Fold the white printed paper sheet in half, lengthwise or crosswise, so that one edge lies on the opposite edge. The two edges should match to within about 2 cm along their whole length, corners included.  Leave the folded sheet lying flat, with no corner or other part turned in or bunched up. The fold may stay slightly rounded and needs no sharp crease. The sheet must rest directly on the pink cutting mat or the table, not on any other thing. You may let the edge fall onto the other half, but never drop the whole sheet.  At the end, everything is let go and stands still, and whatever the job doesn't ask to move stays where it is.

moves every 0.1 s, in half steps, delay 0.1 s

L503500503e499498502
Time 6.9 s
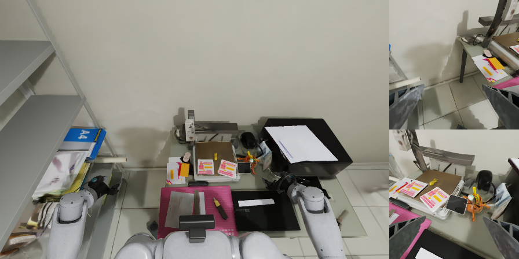C549 R599730369468558575592500540082e612694244 L396732364526560576595500467083e392705241

L513504509499504502500e492492510
L531508517495510505500e483484523
L547514523491514506500e474476536
L561520527488516509500e469468547
L576528530487520512500e466462559
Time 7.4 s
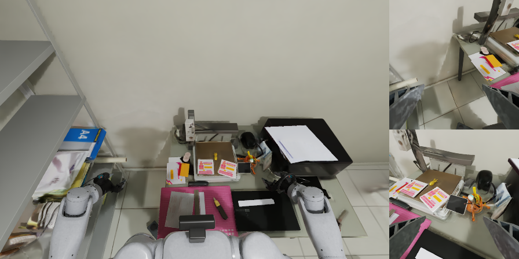C549 R599730369468558575592500540082e612694244 L403733368528564572592503462083e388702246

L592536528485526514500e465458571
L601546523481528515500e468454583
L611554514480530518500e473452596
L618562502480534520500e482452604
L623572488478536520500e490456612
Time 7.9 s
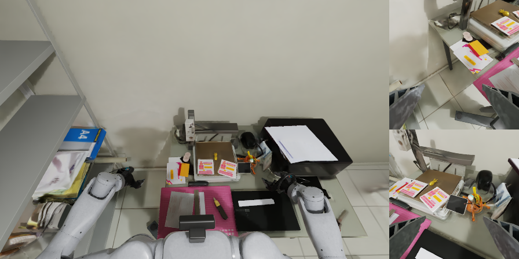C549 R599730369468558575592500540082e612694244 L429746375532579553579508439083e381690269

L623578474477536523500e500460620
L625584455477538523500e512466625
L615582443479540524500e524468624
L606580431480542526500e537476625
L598582418482542525500e548484622
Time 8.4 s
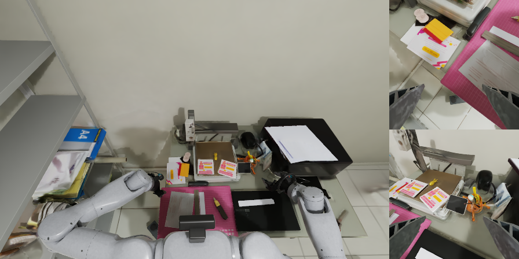C549 R599730369468558575592500540082e612694244 L458766364526593527553509416083e385682299

L588578409481542524500e559490615
L575572400483542523500e567496606
L563564401485542522500e573502597
L550558400487542520500e576508585
L540548407491538519500e575510573
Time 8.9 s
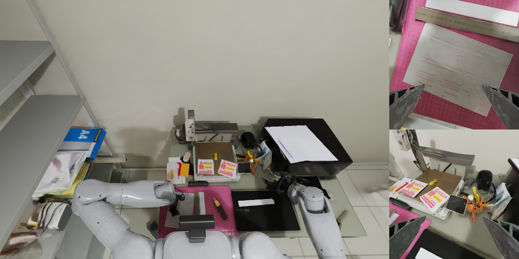C549 R599730369468558575592500540082e612694244 L476783341513599508519506402083e401681324

L531540411490534517500e574512563
L525534421491532515500e567514551
L516526434495528512500e560514540
L511520446496522509500e549510529
L506514461498516507500e536508519
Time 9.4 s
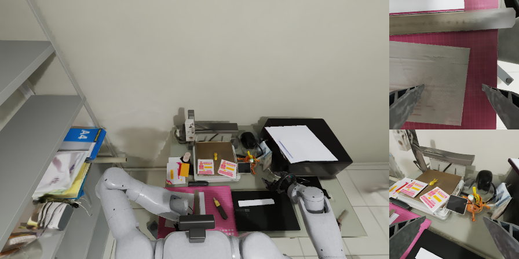C549 R599730369468558575592500540082e612694244 L481791324502600501493501400083e416683337

L504508474497510503500e521504511
L501504487e507502504
hold
hold
hold
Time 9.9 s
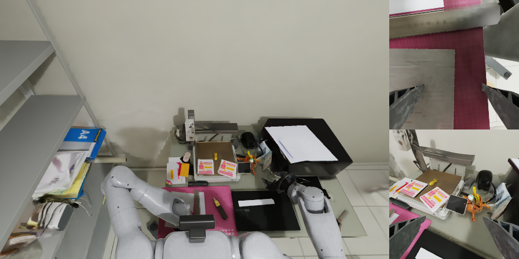C549 R599730369468558575592500540082e612694244 L481792321500600500489500401083e420684339

hold
L498502501500500500460
L494504502500502500460
L492506502500500500460e521470509
L491506504502500501477e530462511
L487506507503502503489
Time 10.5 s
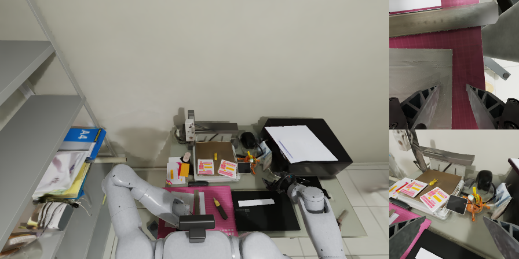C549 R599730369468558575592500540082e612694244 L481793320501600499489499401033e422681340

L488506503
L491506504e524470506
L493504504e536460509
L490504509
L489504507
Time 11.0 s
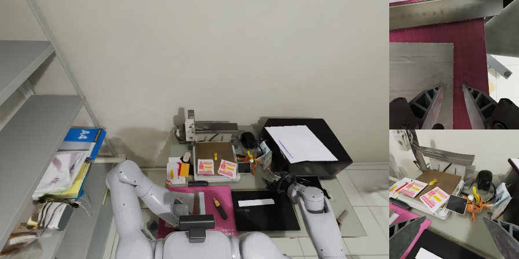C549 R599730369468558575592500540082e612694244 L479795321500600500488500401026e428675341

L491504504e530472505
L492506502502502499500e541466506
L489506507
L493504504
L497504503e523486502
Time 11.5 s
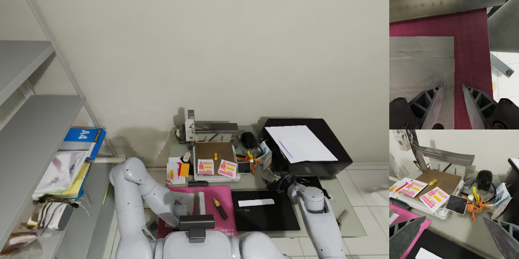C549 R599730369468558575592500540082e612694244 L477796321500600500487500401026e433671342

L499504502e530484505
L497504503
L499504502
L499506502
L499506502e525490502
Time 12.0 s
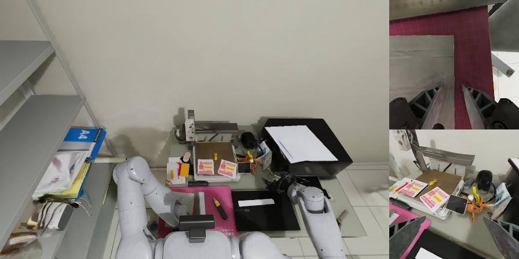C549 R599730369468558575592500540082e612694244 L477797321500600500487500401026e437669343

L500500500
hold
hold
hold
L500500500500500500474
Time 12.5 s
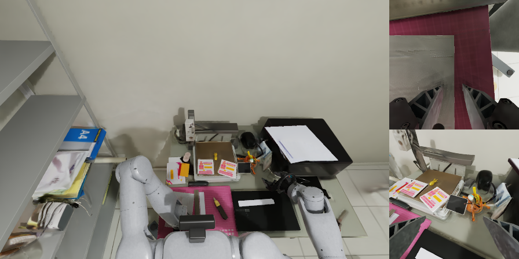C549 R599730369468558575592500540082e612694244 L477797321500600501487501401026e439668343

L500500500500500500474e487504499
L498500494498500501488e487506499
L499500498499498498494
L499500498500500500494
L499500498500500500494
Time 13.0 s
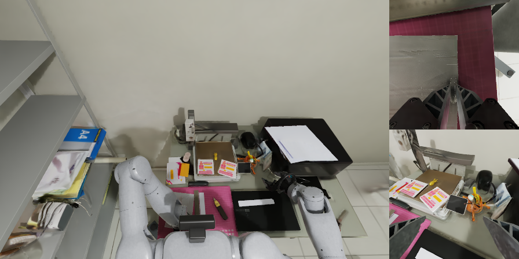C549 R599730369468558575592500540082e612694244 L477797321500600501487501401007e438667342

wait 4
L499488498
L499478498498500501494
L503456510
L504438522
L504428538e482424463
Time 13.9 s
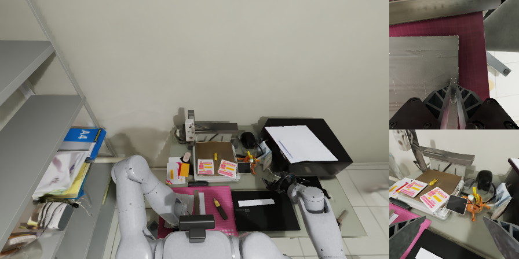C549 R599730369468558575592500540082e612694244 L477789321499600499487499401007e436661339

L504426548
L504430569
L503436582
L503454590
L502472586
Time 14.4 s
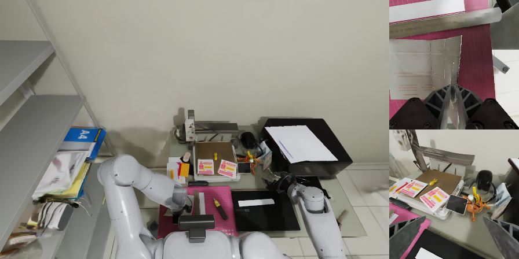C549 R599730369468558575592500540082e612694244 L477775334500600498487498401007e433647332

L501482568
L501494568
L503502576
L500506564
L503518559
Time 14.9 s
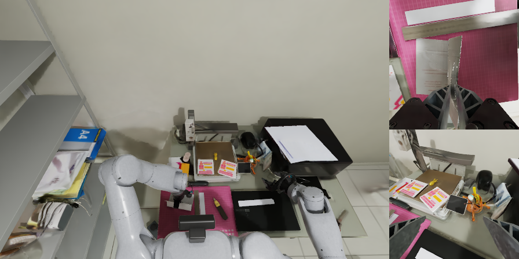C549 R599730369468558575592500540082e612694244 L478772351500600499487499401007e435647332

L506528563
L505526552
L505536544
L505542542
L504542538
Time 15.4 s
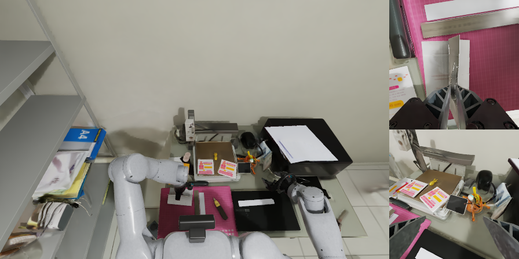C549 R599730369468558575592500540082e612694244 L479781365500600500487500401006e440654337

L502524524
L502522514
L502524514
L501526512
L500528508
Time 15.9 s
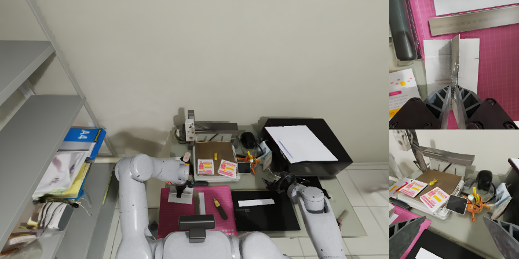C549 R599730369468558575592500540082e612694244 L480785368500600499488499401006e442659340

L500500500
L500500500500500500495
L500504500
L501500504
hold
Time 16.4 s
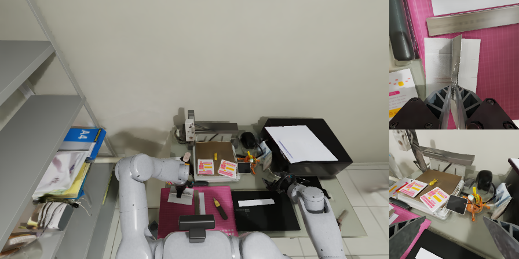C549 R599730369468558575592500540082e612694244 L480785368500600499488499401006e442658340

hold
L501498510
L502498514504500499495
L502498516
L501498512
L501498512
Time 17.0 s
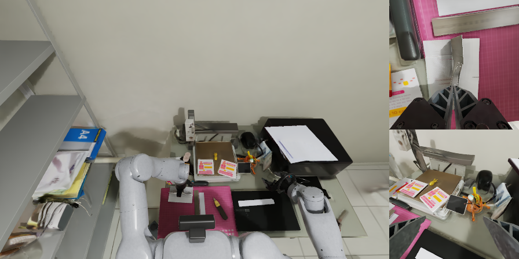C549 R599730369468558575592500540082e612694244 L480784370500600500488500401000e442659340

L503500512
L501500512
L501500510
L500500506
hold
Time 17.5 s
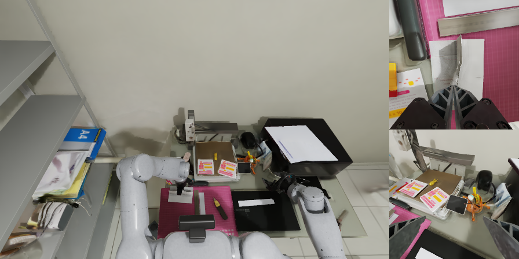C549 R599730369468558575592500540082e612694244 L480784372500600500488500401000e443659340

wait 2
L500486500
L500472500
L500470492500502500526
L498476484500502500526
L498486486500500500518
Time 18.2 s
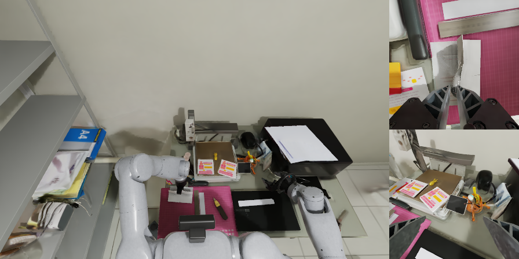C549 R599730369468558575592500540082e612694244 L480780371500600500486500401023e442656339

L499494496
hold
hold
hold
L501504512500498500514
L504508524500498500514
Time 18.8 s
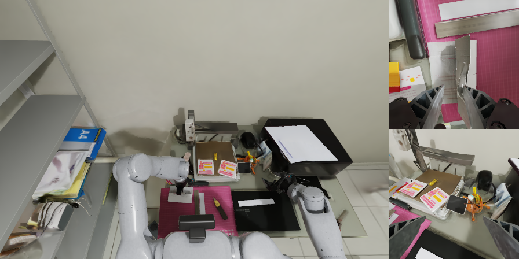C549 R599730369468558575592500540082e612694244 L480779371500600500487500401032e442655339

L506512530500500500522
L504514530500500500516
L503514526500500500522
L502512522501500502516
L503510518501500502508
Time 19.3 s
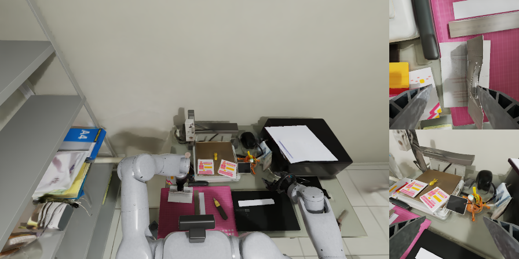C549 R599730369468558575592500540082e612694244 L481782378500600500488500401067e444659341

L501506510
L500504508500500500515
L501506510500500500515
L501506512500502500508
L502506508
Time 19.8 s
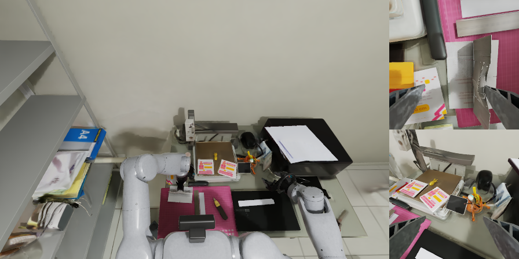C549 R599730369468558575592500540082e612694244 L481783381500600500488500401081e446661342

L503506510
L501506510
L500504506
hold
hold
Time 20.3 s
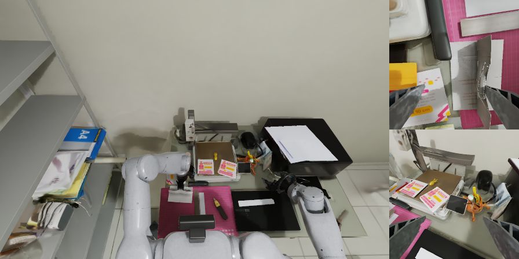C549 R599730369468558575592500540082e612693244 L481784382500600500488500401081e447662342

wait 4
R497504503499498498500e503496503
R482518511496496493500e511486518
R464536520492492484500e520474536
R435554527488484478500e527464557
R410574528486478477500e531462579
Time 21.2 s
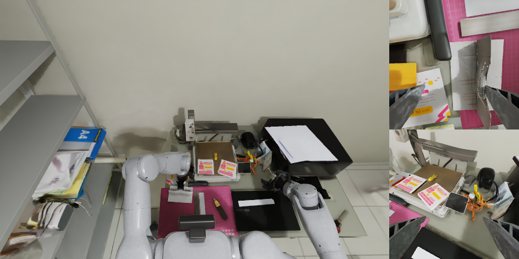C549 R593736374471564571590492543082e615690252 L481784382500600500488500401081e447662342

R383594520483472475500e532468597
R357606508484468477500e526478613
R332614490485464483500e518496623
R311618465487462491500e509518628
R298612441489462497500e496540625
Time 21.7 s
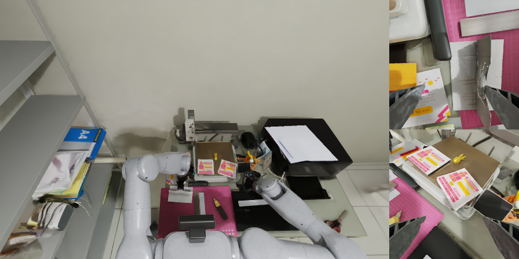C549 R559761376469576557574482565082e620688277 L481784382500600500488500401081e447662342

R292598416491464504500e485560616
R293578397491470513500e474578600
R302556384491476519500e465588579
R321532384491480521500e460592562
R348510393491484521500e459586542
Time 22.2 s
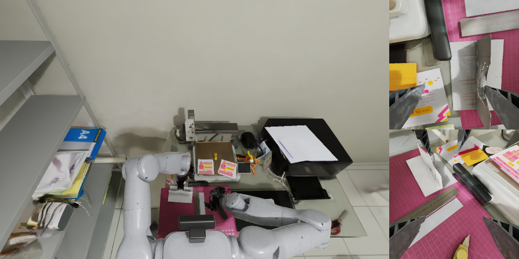C549 R512778354451575545559490580082e615703299 L481784382500600500488500401081e447662342

R379498410493490520500e463574526
R411492430494494516500e469558514
R445492456494496510500e481536507
R476496479e490516503
R494498493
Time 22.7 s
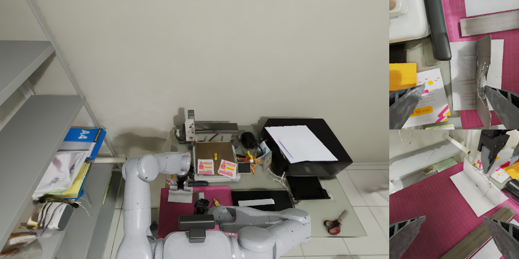C549 R494777340441571539555500583082e608716304 L481784382500600500488500401081e447662342

hold
hold
hold
R497502503500500500460
R495504505500500500460
R494506510500502500460
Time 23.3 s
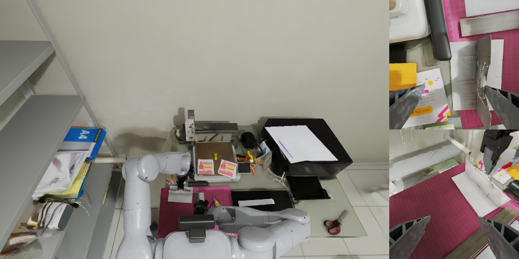C549 R493777340441571539555500583049e608717305 L481784382500600500488500401081e447662342

R496504509500502500460
R496504507500500500464
R496504509500500500481
R494504510
R494502510
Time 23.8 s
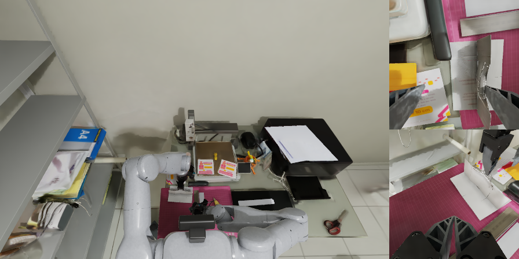C549 R492778342441571539556500583000e606718306 L481784382500600500488500401081e447662342

R496504509
R497504511502502499500
R495504514
R494502510
R496502509
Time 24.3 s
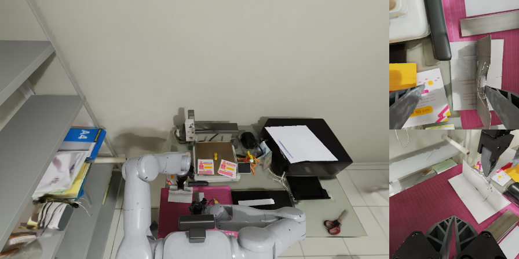C549 R491779344442571540557500583000e605719307 L481784382500600500488500401081e447662342

R494502510500502500500
R495504512
R494504510
R496504509
R494504510
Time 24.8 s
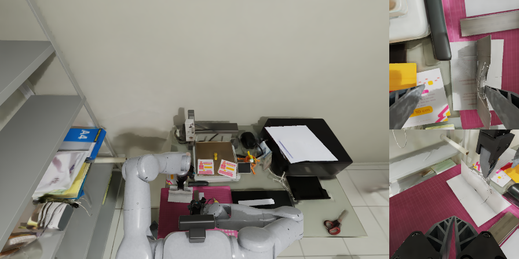C549 R490780345442571540557500582000e604721308 L481784382500600500488500401081e447662342

R495504512500502500500
R496502509
R496502509
R495504512
R495504512
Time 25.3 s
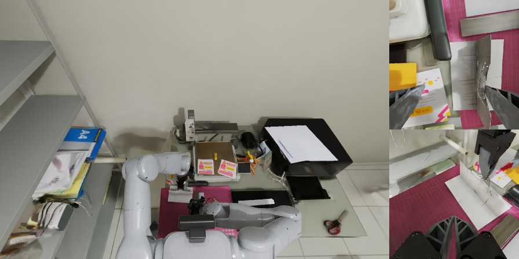C549 R488781347442571541558500582000e602722309 L481784382500600500488500401081e447662342

R496502509
R496504509500502500500
R495504512
R495504512
R496504509
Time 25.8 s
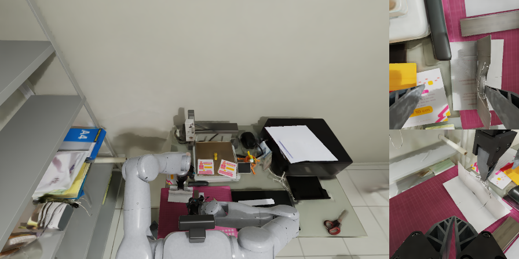C549 R487782349443571541559500581000e601723310 L481784382500600500488500401081e447662342

R496504509
R494504510502502499500
R495502512
R494502508
R496504509
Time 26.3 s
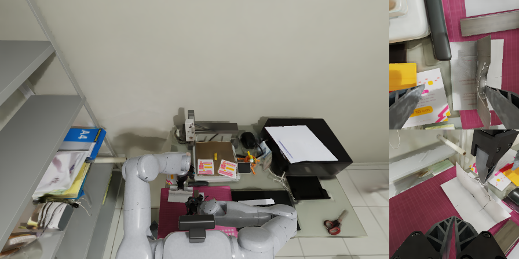C549 R486782351443571542559500581000e599724311 L481784382500600500488500401081e447662342

R494506510500502500500
R495506512
R496504507
R496504507
R494504510
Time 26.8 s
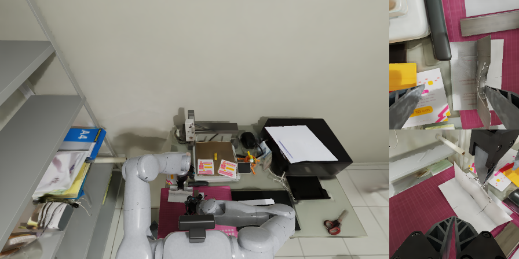C549 R485784353444571542560500580000e598725312 L481784382500600500488500401081e447662342

R495504512501502502500
R494502510
R494504510
R494504510
R495504512500502500500
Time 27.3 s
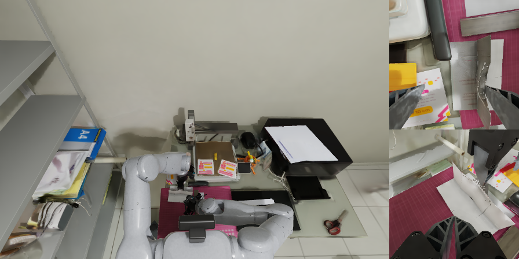C549 R484785354443571543560500580000e597726313 L481784382500600500488500401081e447662342

R496502509
R496504509
R496506509
R494506510
R494502510500502500500
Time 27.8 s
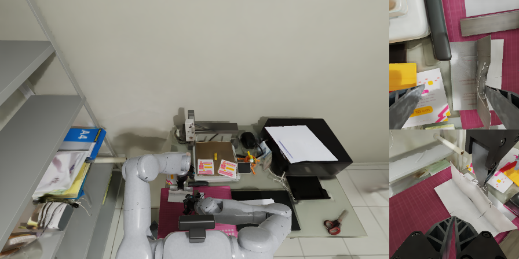C549 R483786356444571543561500579000e595727314 L481784382500600500488500401081e447662342

R494502510
R494504510
R497508511
R496506509
R496504509
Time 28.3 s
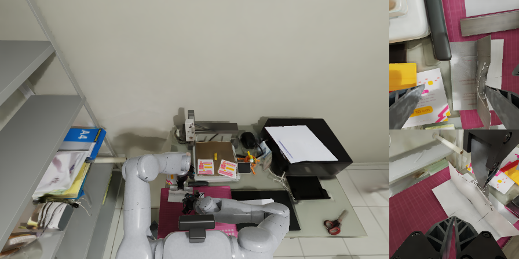C549 R482788358444571543562501579000e594728315 L481784382500600500488500401081e447662342

R496504509
R496506509
R496504509
R496506507
R496506509
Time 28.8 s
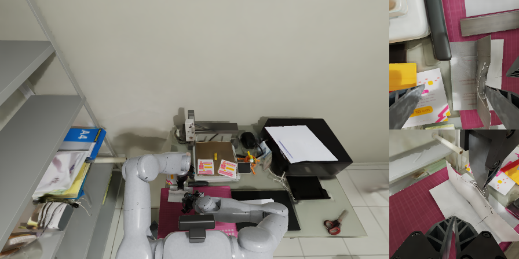C549 R481789359444571543562501579000e593728315 L481784382500600500488500401081e447662342

R496508507
R496506507
R496506507
R496508507
R496508507
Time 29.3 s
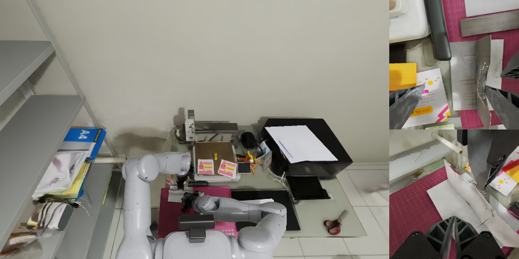C549 R480791360444571543562501579000e592729316 L481784382500600500488500401081e447662342

R497508505
R497508505
R499506504
R499506504
R499506504
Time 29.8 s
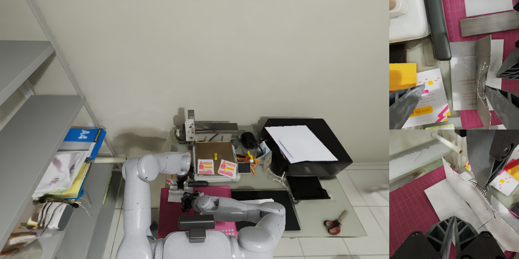C549 R480793361444571543562500579000e591729316 L481784382500600500488500401081e447662342

R499506502
R498506501
R498506501
R500508500
R500508500
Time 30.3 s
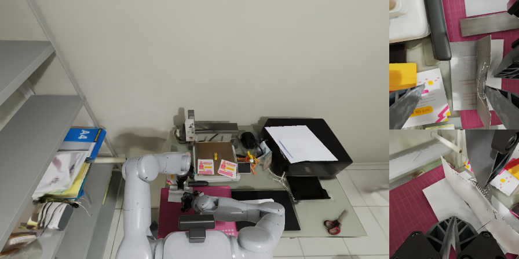C549 R480794362444571544562500579000e590730317 L481784382500600500488500401081e447662342

R499508498
R499506498
R500506500
R500508500
R500508500
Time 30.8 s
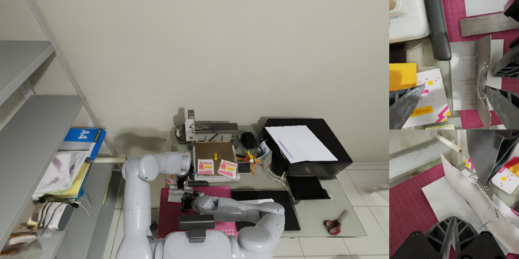C549 R480795362444571544562500579000e590730316 L481784382500600500488500401081e447662342

R499508498
R500508500
R499508498
R499508498
R499508498
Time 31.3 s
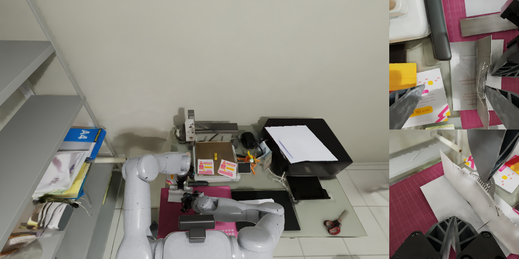C549 R480796362444570544562500579000e590730316 L481784382500600500488500401081e447662342

R499510498
R500500500
R500500500
hold
hold
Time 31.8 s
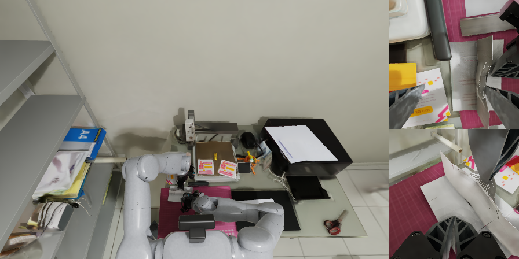C549 R479796362444570544562500579000e589730316 L481784382500600500488500401081e447662342

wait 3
R499502496
R500502492
R499502488
R496504486
R496506486
R498504484
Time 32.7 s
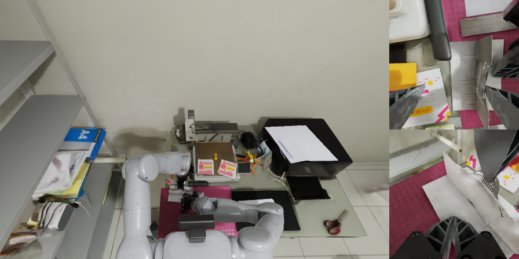C549 R479796361445570544562500578000e589731316 L481784382500600500488500401081e447662342

R497504480
R497504480
R498504486
R499504490
R500504494
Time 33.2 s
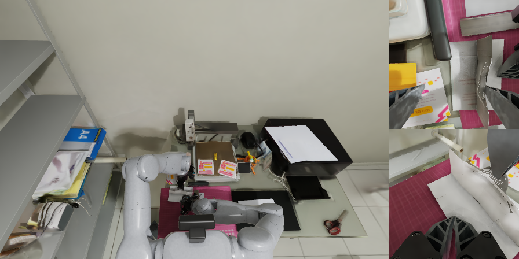C549 R478796359444571544562500579000e589731316 L481784382500600500488500401081e447662342

R500504494
R501504496
R500500500
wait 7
L501500502500500500488
L501500504500500500488
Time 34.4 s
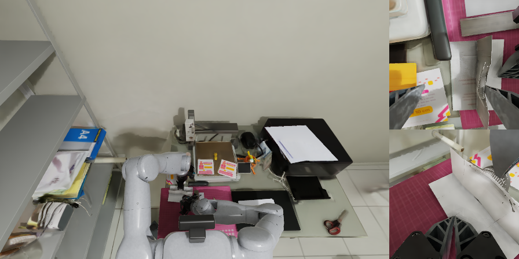C549 R478796358444571544562500579000e589731316 L481784382500600500488500401079e447663342

L502502506500500500482
L502504506500500500488
L500506506500500500483
L500506508500500500488
L502506506500500500493
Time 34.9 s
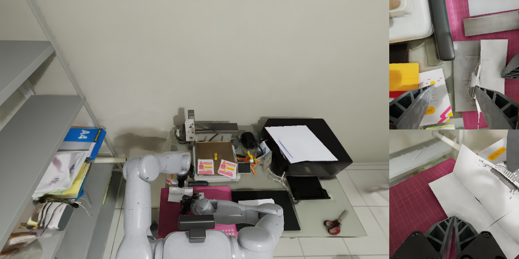C549 R478796358444571544562500579000e589731316 L481785384500600500488500401050e448664343

L501506504500500500487
L501508504500500500488
L501506504500500500494e515500500
L501508504500500500489e516500500
L498508507500500500489
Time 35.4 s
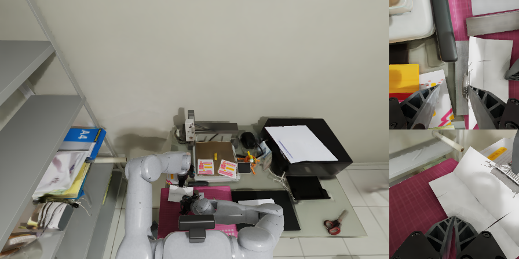C549 R478796358444571543562500579000e589731316 L482786385500600500488500401033e449665343

L500508506500500500494
L500508506500500500492
L502508506500500500492
L499506504
L501502504
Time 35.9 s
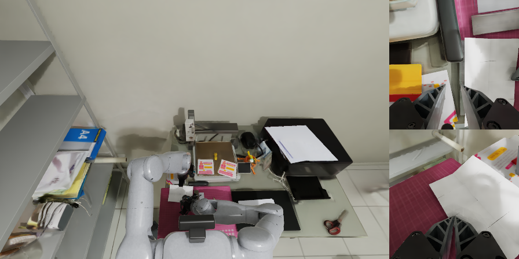C549 R478796358444571543562500579000e589731316 L482788386500600500488500401020e451666344

L500498508e515498500
L501498510e516498500
L499496511
L500494508
L500492506
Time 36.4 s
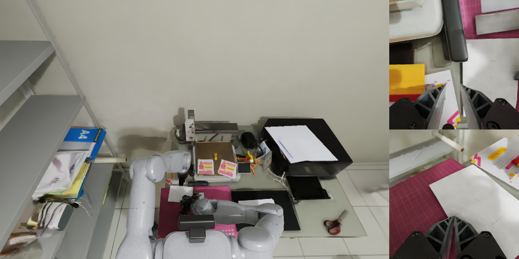C549 R478796358444571543562500579000e589731316 L482788388500600500488500401020e453666344

L500492508
L500492508
L502494506
L501496504
Le510494497
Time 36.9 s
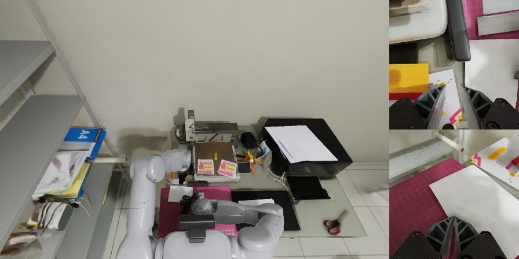C549 R478796358444571543562500579000e589731316 L482786389500600500488500401020e453666343

Le510494497
hold
hold
hold
hold
R502488499 L491504496500498500480
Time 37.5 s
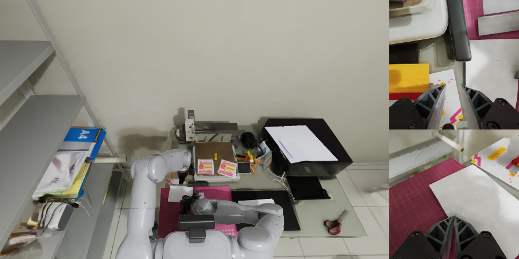C549 R478796358444571543562500579000e590731315 L482786389500600500488500401020e454666343

R503476497 L481510491500496500480
R513452493502500501533 L476516486498494501493
R522436488502500501533 L476518486
R528434482502502501540 L480520487500496500500
R531442484502502501538 L486520487
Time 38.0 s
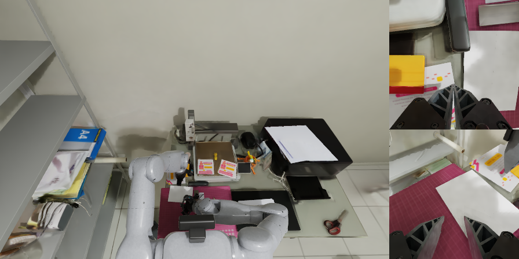C549 R482786355445571543562500579040e594728314 L478789388500600501491501400000e452666343

R526454483502500501526 L489518488498496499500
R519468493502500501509 L492512492
R515474494502500499518 L495510495e513502501
R515474494502500499517 L499510496e515500500
R513474493502500501509 L496506499
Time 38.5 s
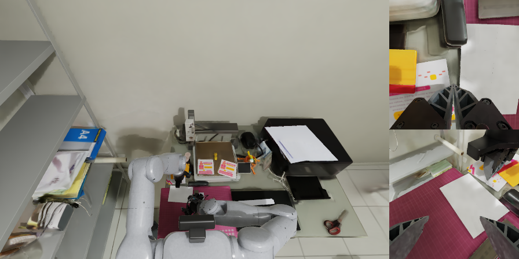C549 R487778351444571543561500579081e600723311 L476792386501600500493500400000e451667344

R512480497 L498506499
R510484497 L499506498
R508486498 L499506498
R506486498 L499504498
R504486501 L499504496
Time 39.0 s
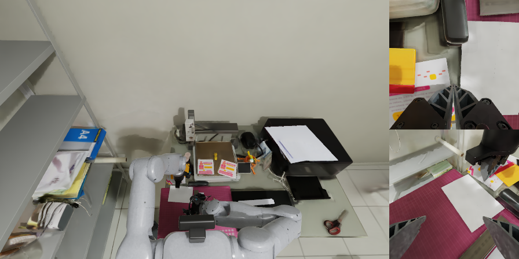C549 R490776349444571543561500579082e603721309 L476793386501600501493501400000e452668344

R504486501 L499504496
R504486501 L499506496e515500500
R502490501 L499506496e516500500
R501492502
R501494502
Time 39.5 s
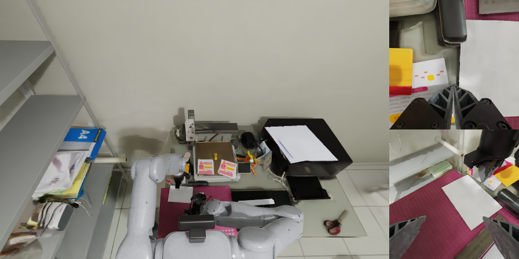C549 R490774348444571543561500579082e604720309 L476794386500600500493500400000e454668344

R501494502
R499496504
R499496502
R499496502
R499496502
R499496502
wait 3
L500504500
L500508500499500502500
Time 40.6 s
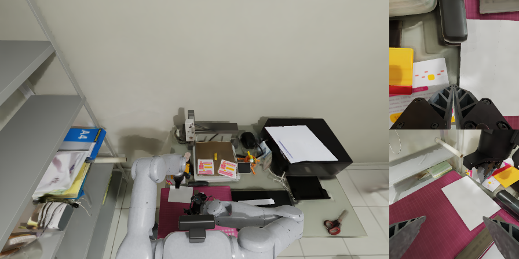C549 R491773349444570544562500579082e604720309 L476794386501600501493501400000e454668344

L499508498
L499508496
L497510497
L499510496
L499508496
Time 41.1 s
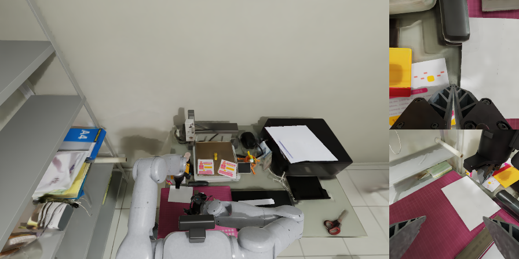C549 R491773349444570544562500579082e604720309 L476796386500600500493500400000e455669344

L500504492
L499504490e512494497
L498502486e514492496
L497500488
L499500488
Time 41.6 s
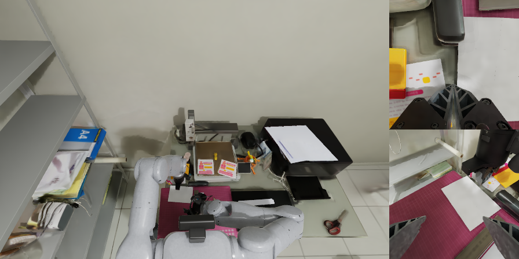C549 R491773349444570544562500579082e604720309 L476796385500600500493500400000e456668344

L499502488
L501502487
L501500487
L500500485
L499500488
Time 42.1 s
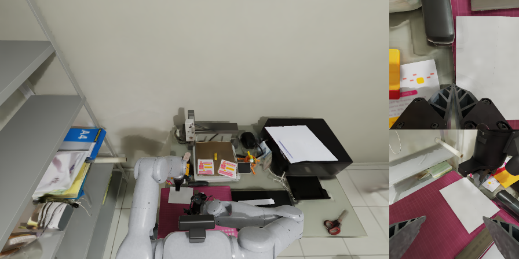C549 R491773349444570544562500579082e604720309 L476796382499600500493500400000e457667344

L499500488
L499500488
L499502490e510494497
L498502494e510496497
L497500497
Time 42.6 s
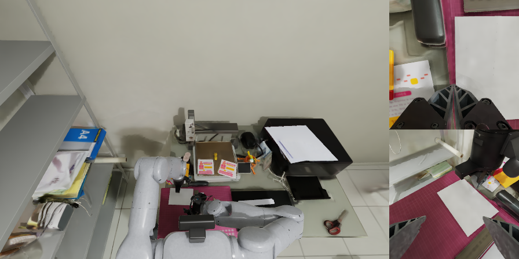C549 R490773349444570544562500579082e604720309 L476796381500600500493500400000e457666343

hold
hold
hold
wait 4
L501490504
L500480508501498498500
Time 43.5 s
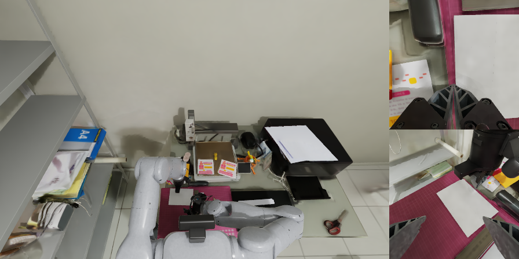C549 R490773349444570544562500579082e604720309 L476796380499600500493500400000e457664342

L498456507501498498533
L494436500500500500533
L490422492500500500540
L486420485502500499538
L484428477502500499540
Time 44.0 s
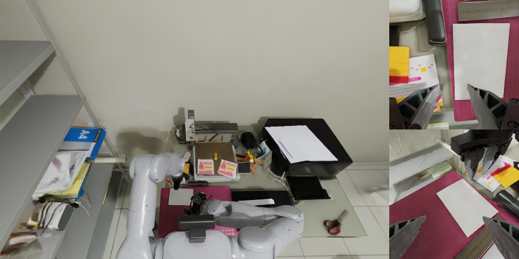C549 R490773349444570544562500579082e604720309 L474782379500600500493500400048e456655339

L487438473500500500526
L493466483500500500511
L499488496
hold
hold
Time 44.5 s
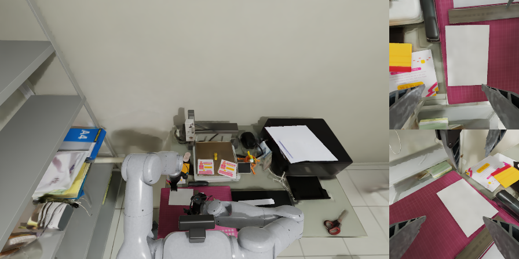C549 R490773349444570544562500579082e604720309 L472773375500600500493500400081e453645334

hold
hold
hold
hold
hold
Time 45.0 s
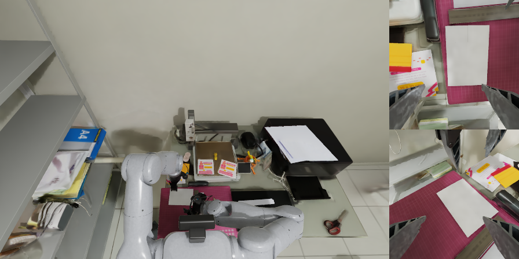C549 R490773349444570544562500579082e604720309 L472773375500600500493500400081e453645333

hold
hold
hold
hold
hold
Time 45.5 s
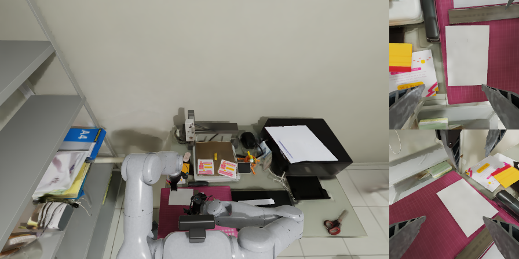C549 R490773349444570544562500579082e604720309 L472773375500600500493500400081e453645333

hold
hold
hold
hold
hold
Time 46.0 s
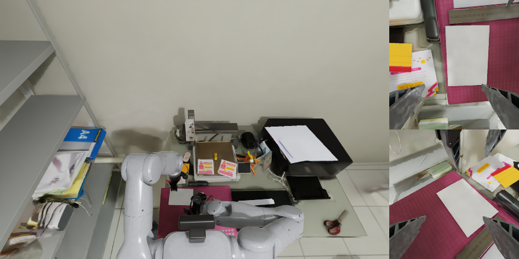C549 R490773349444570544562500579082e604720309 L472773375500600500493500400081e453645333

done
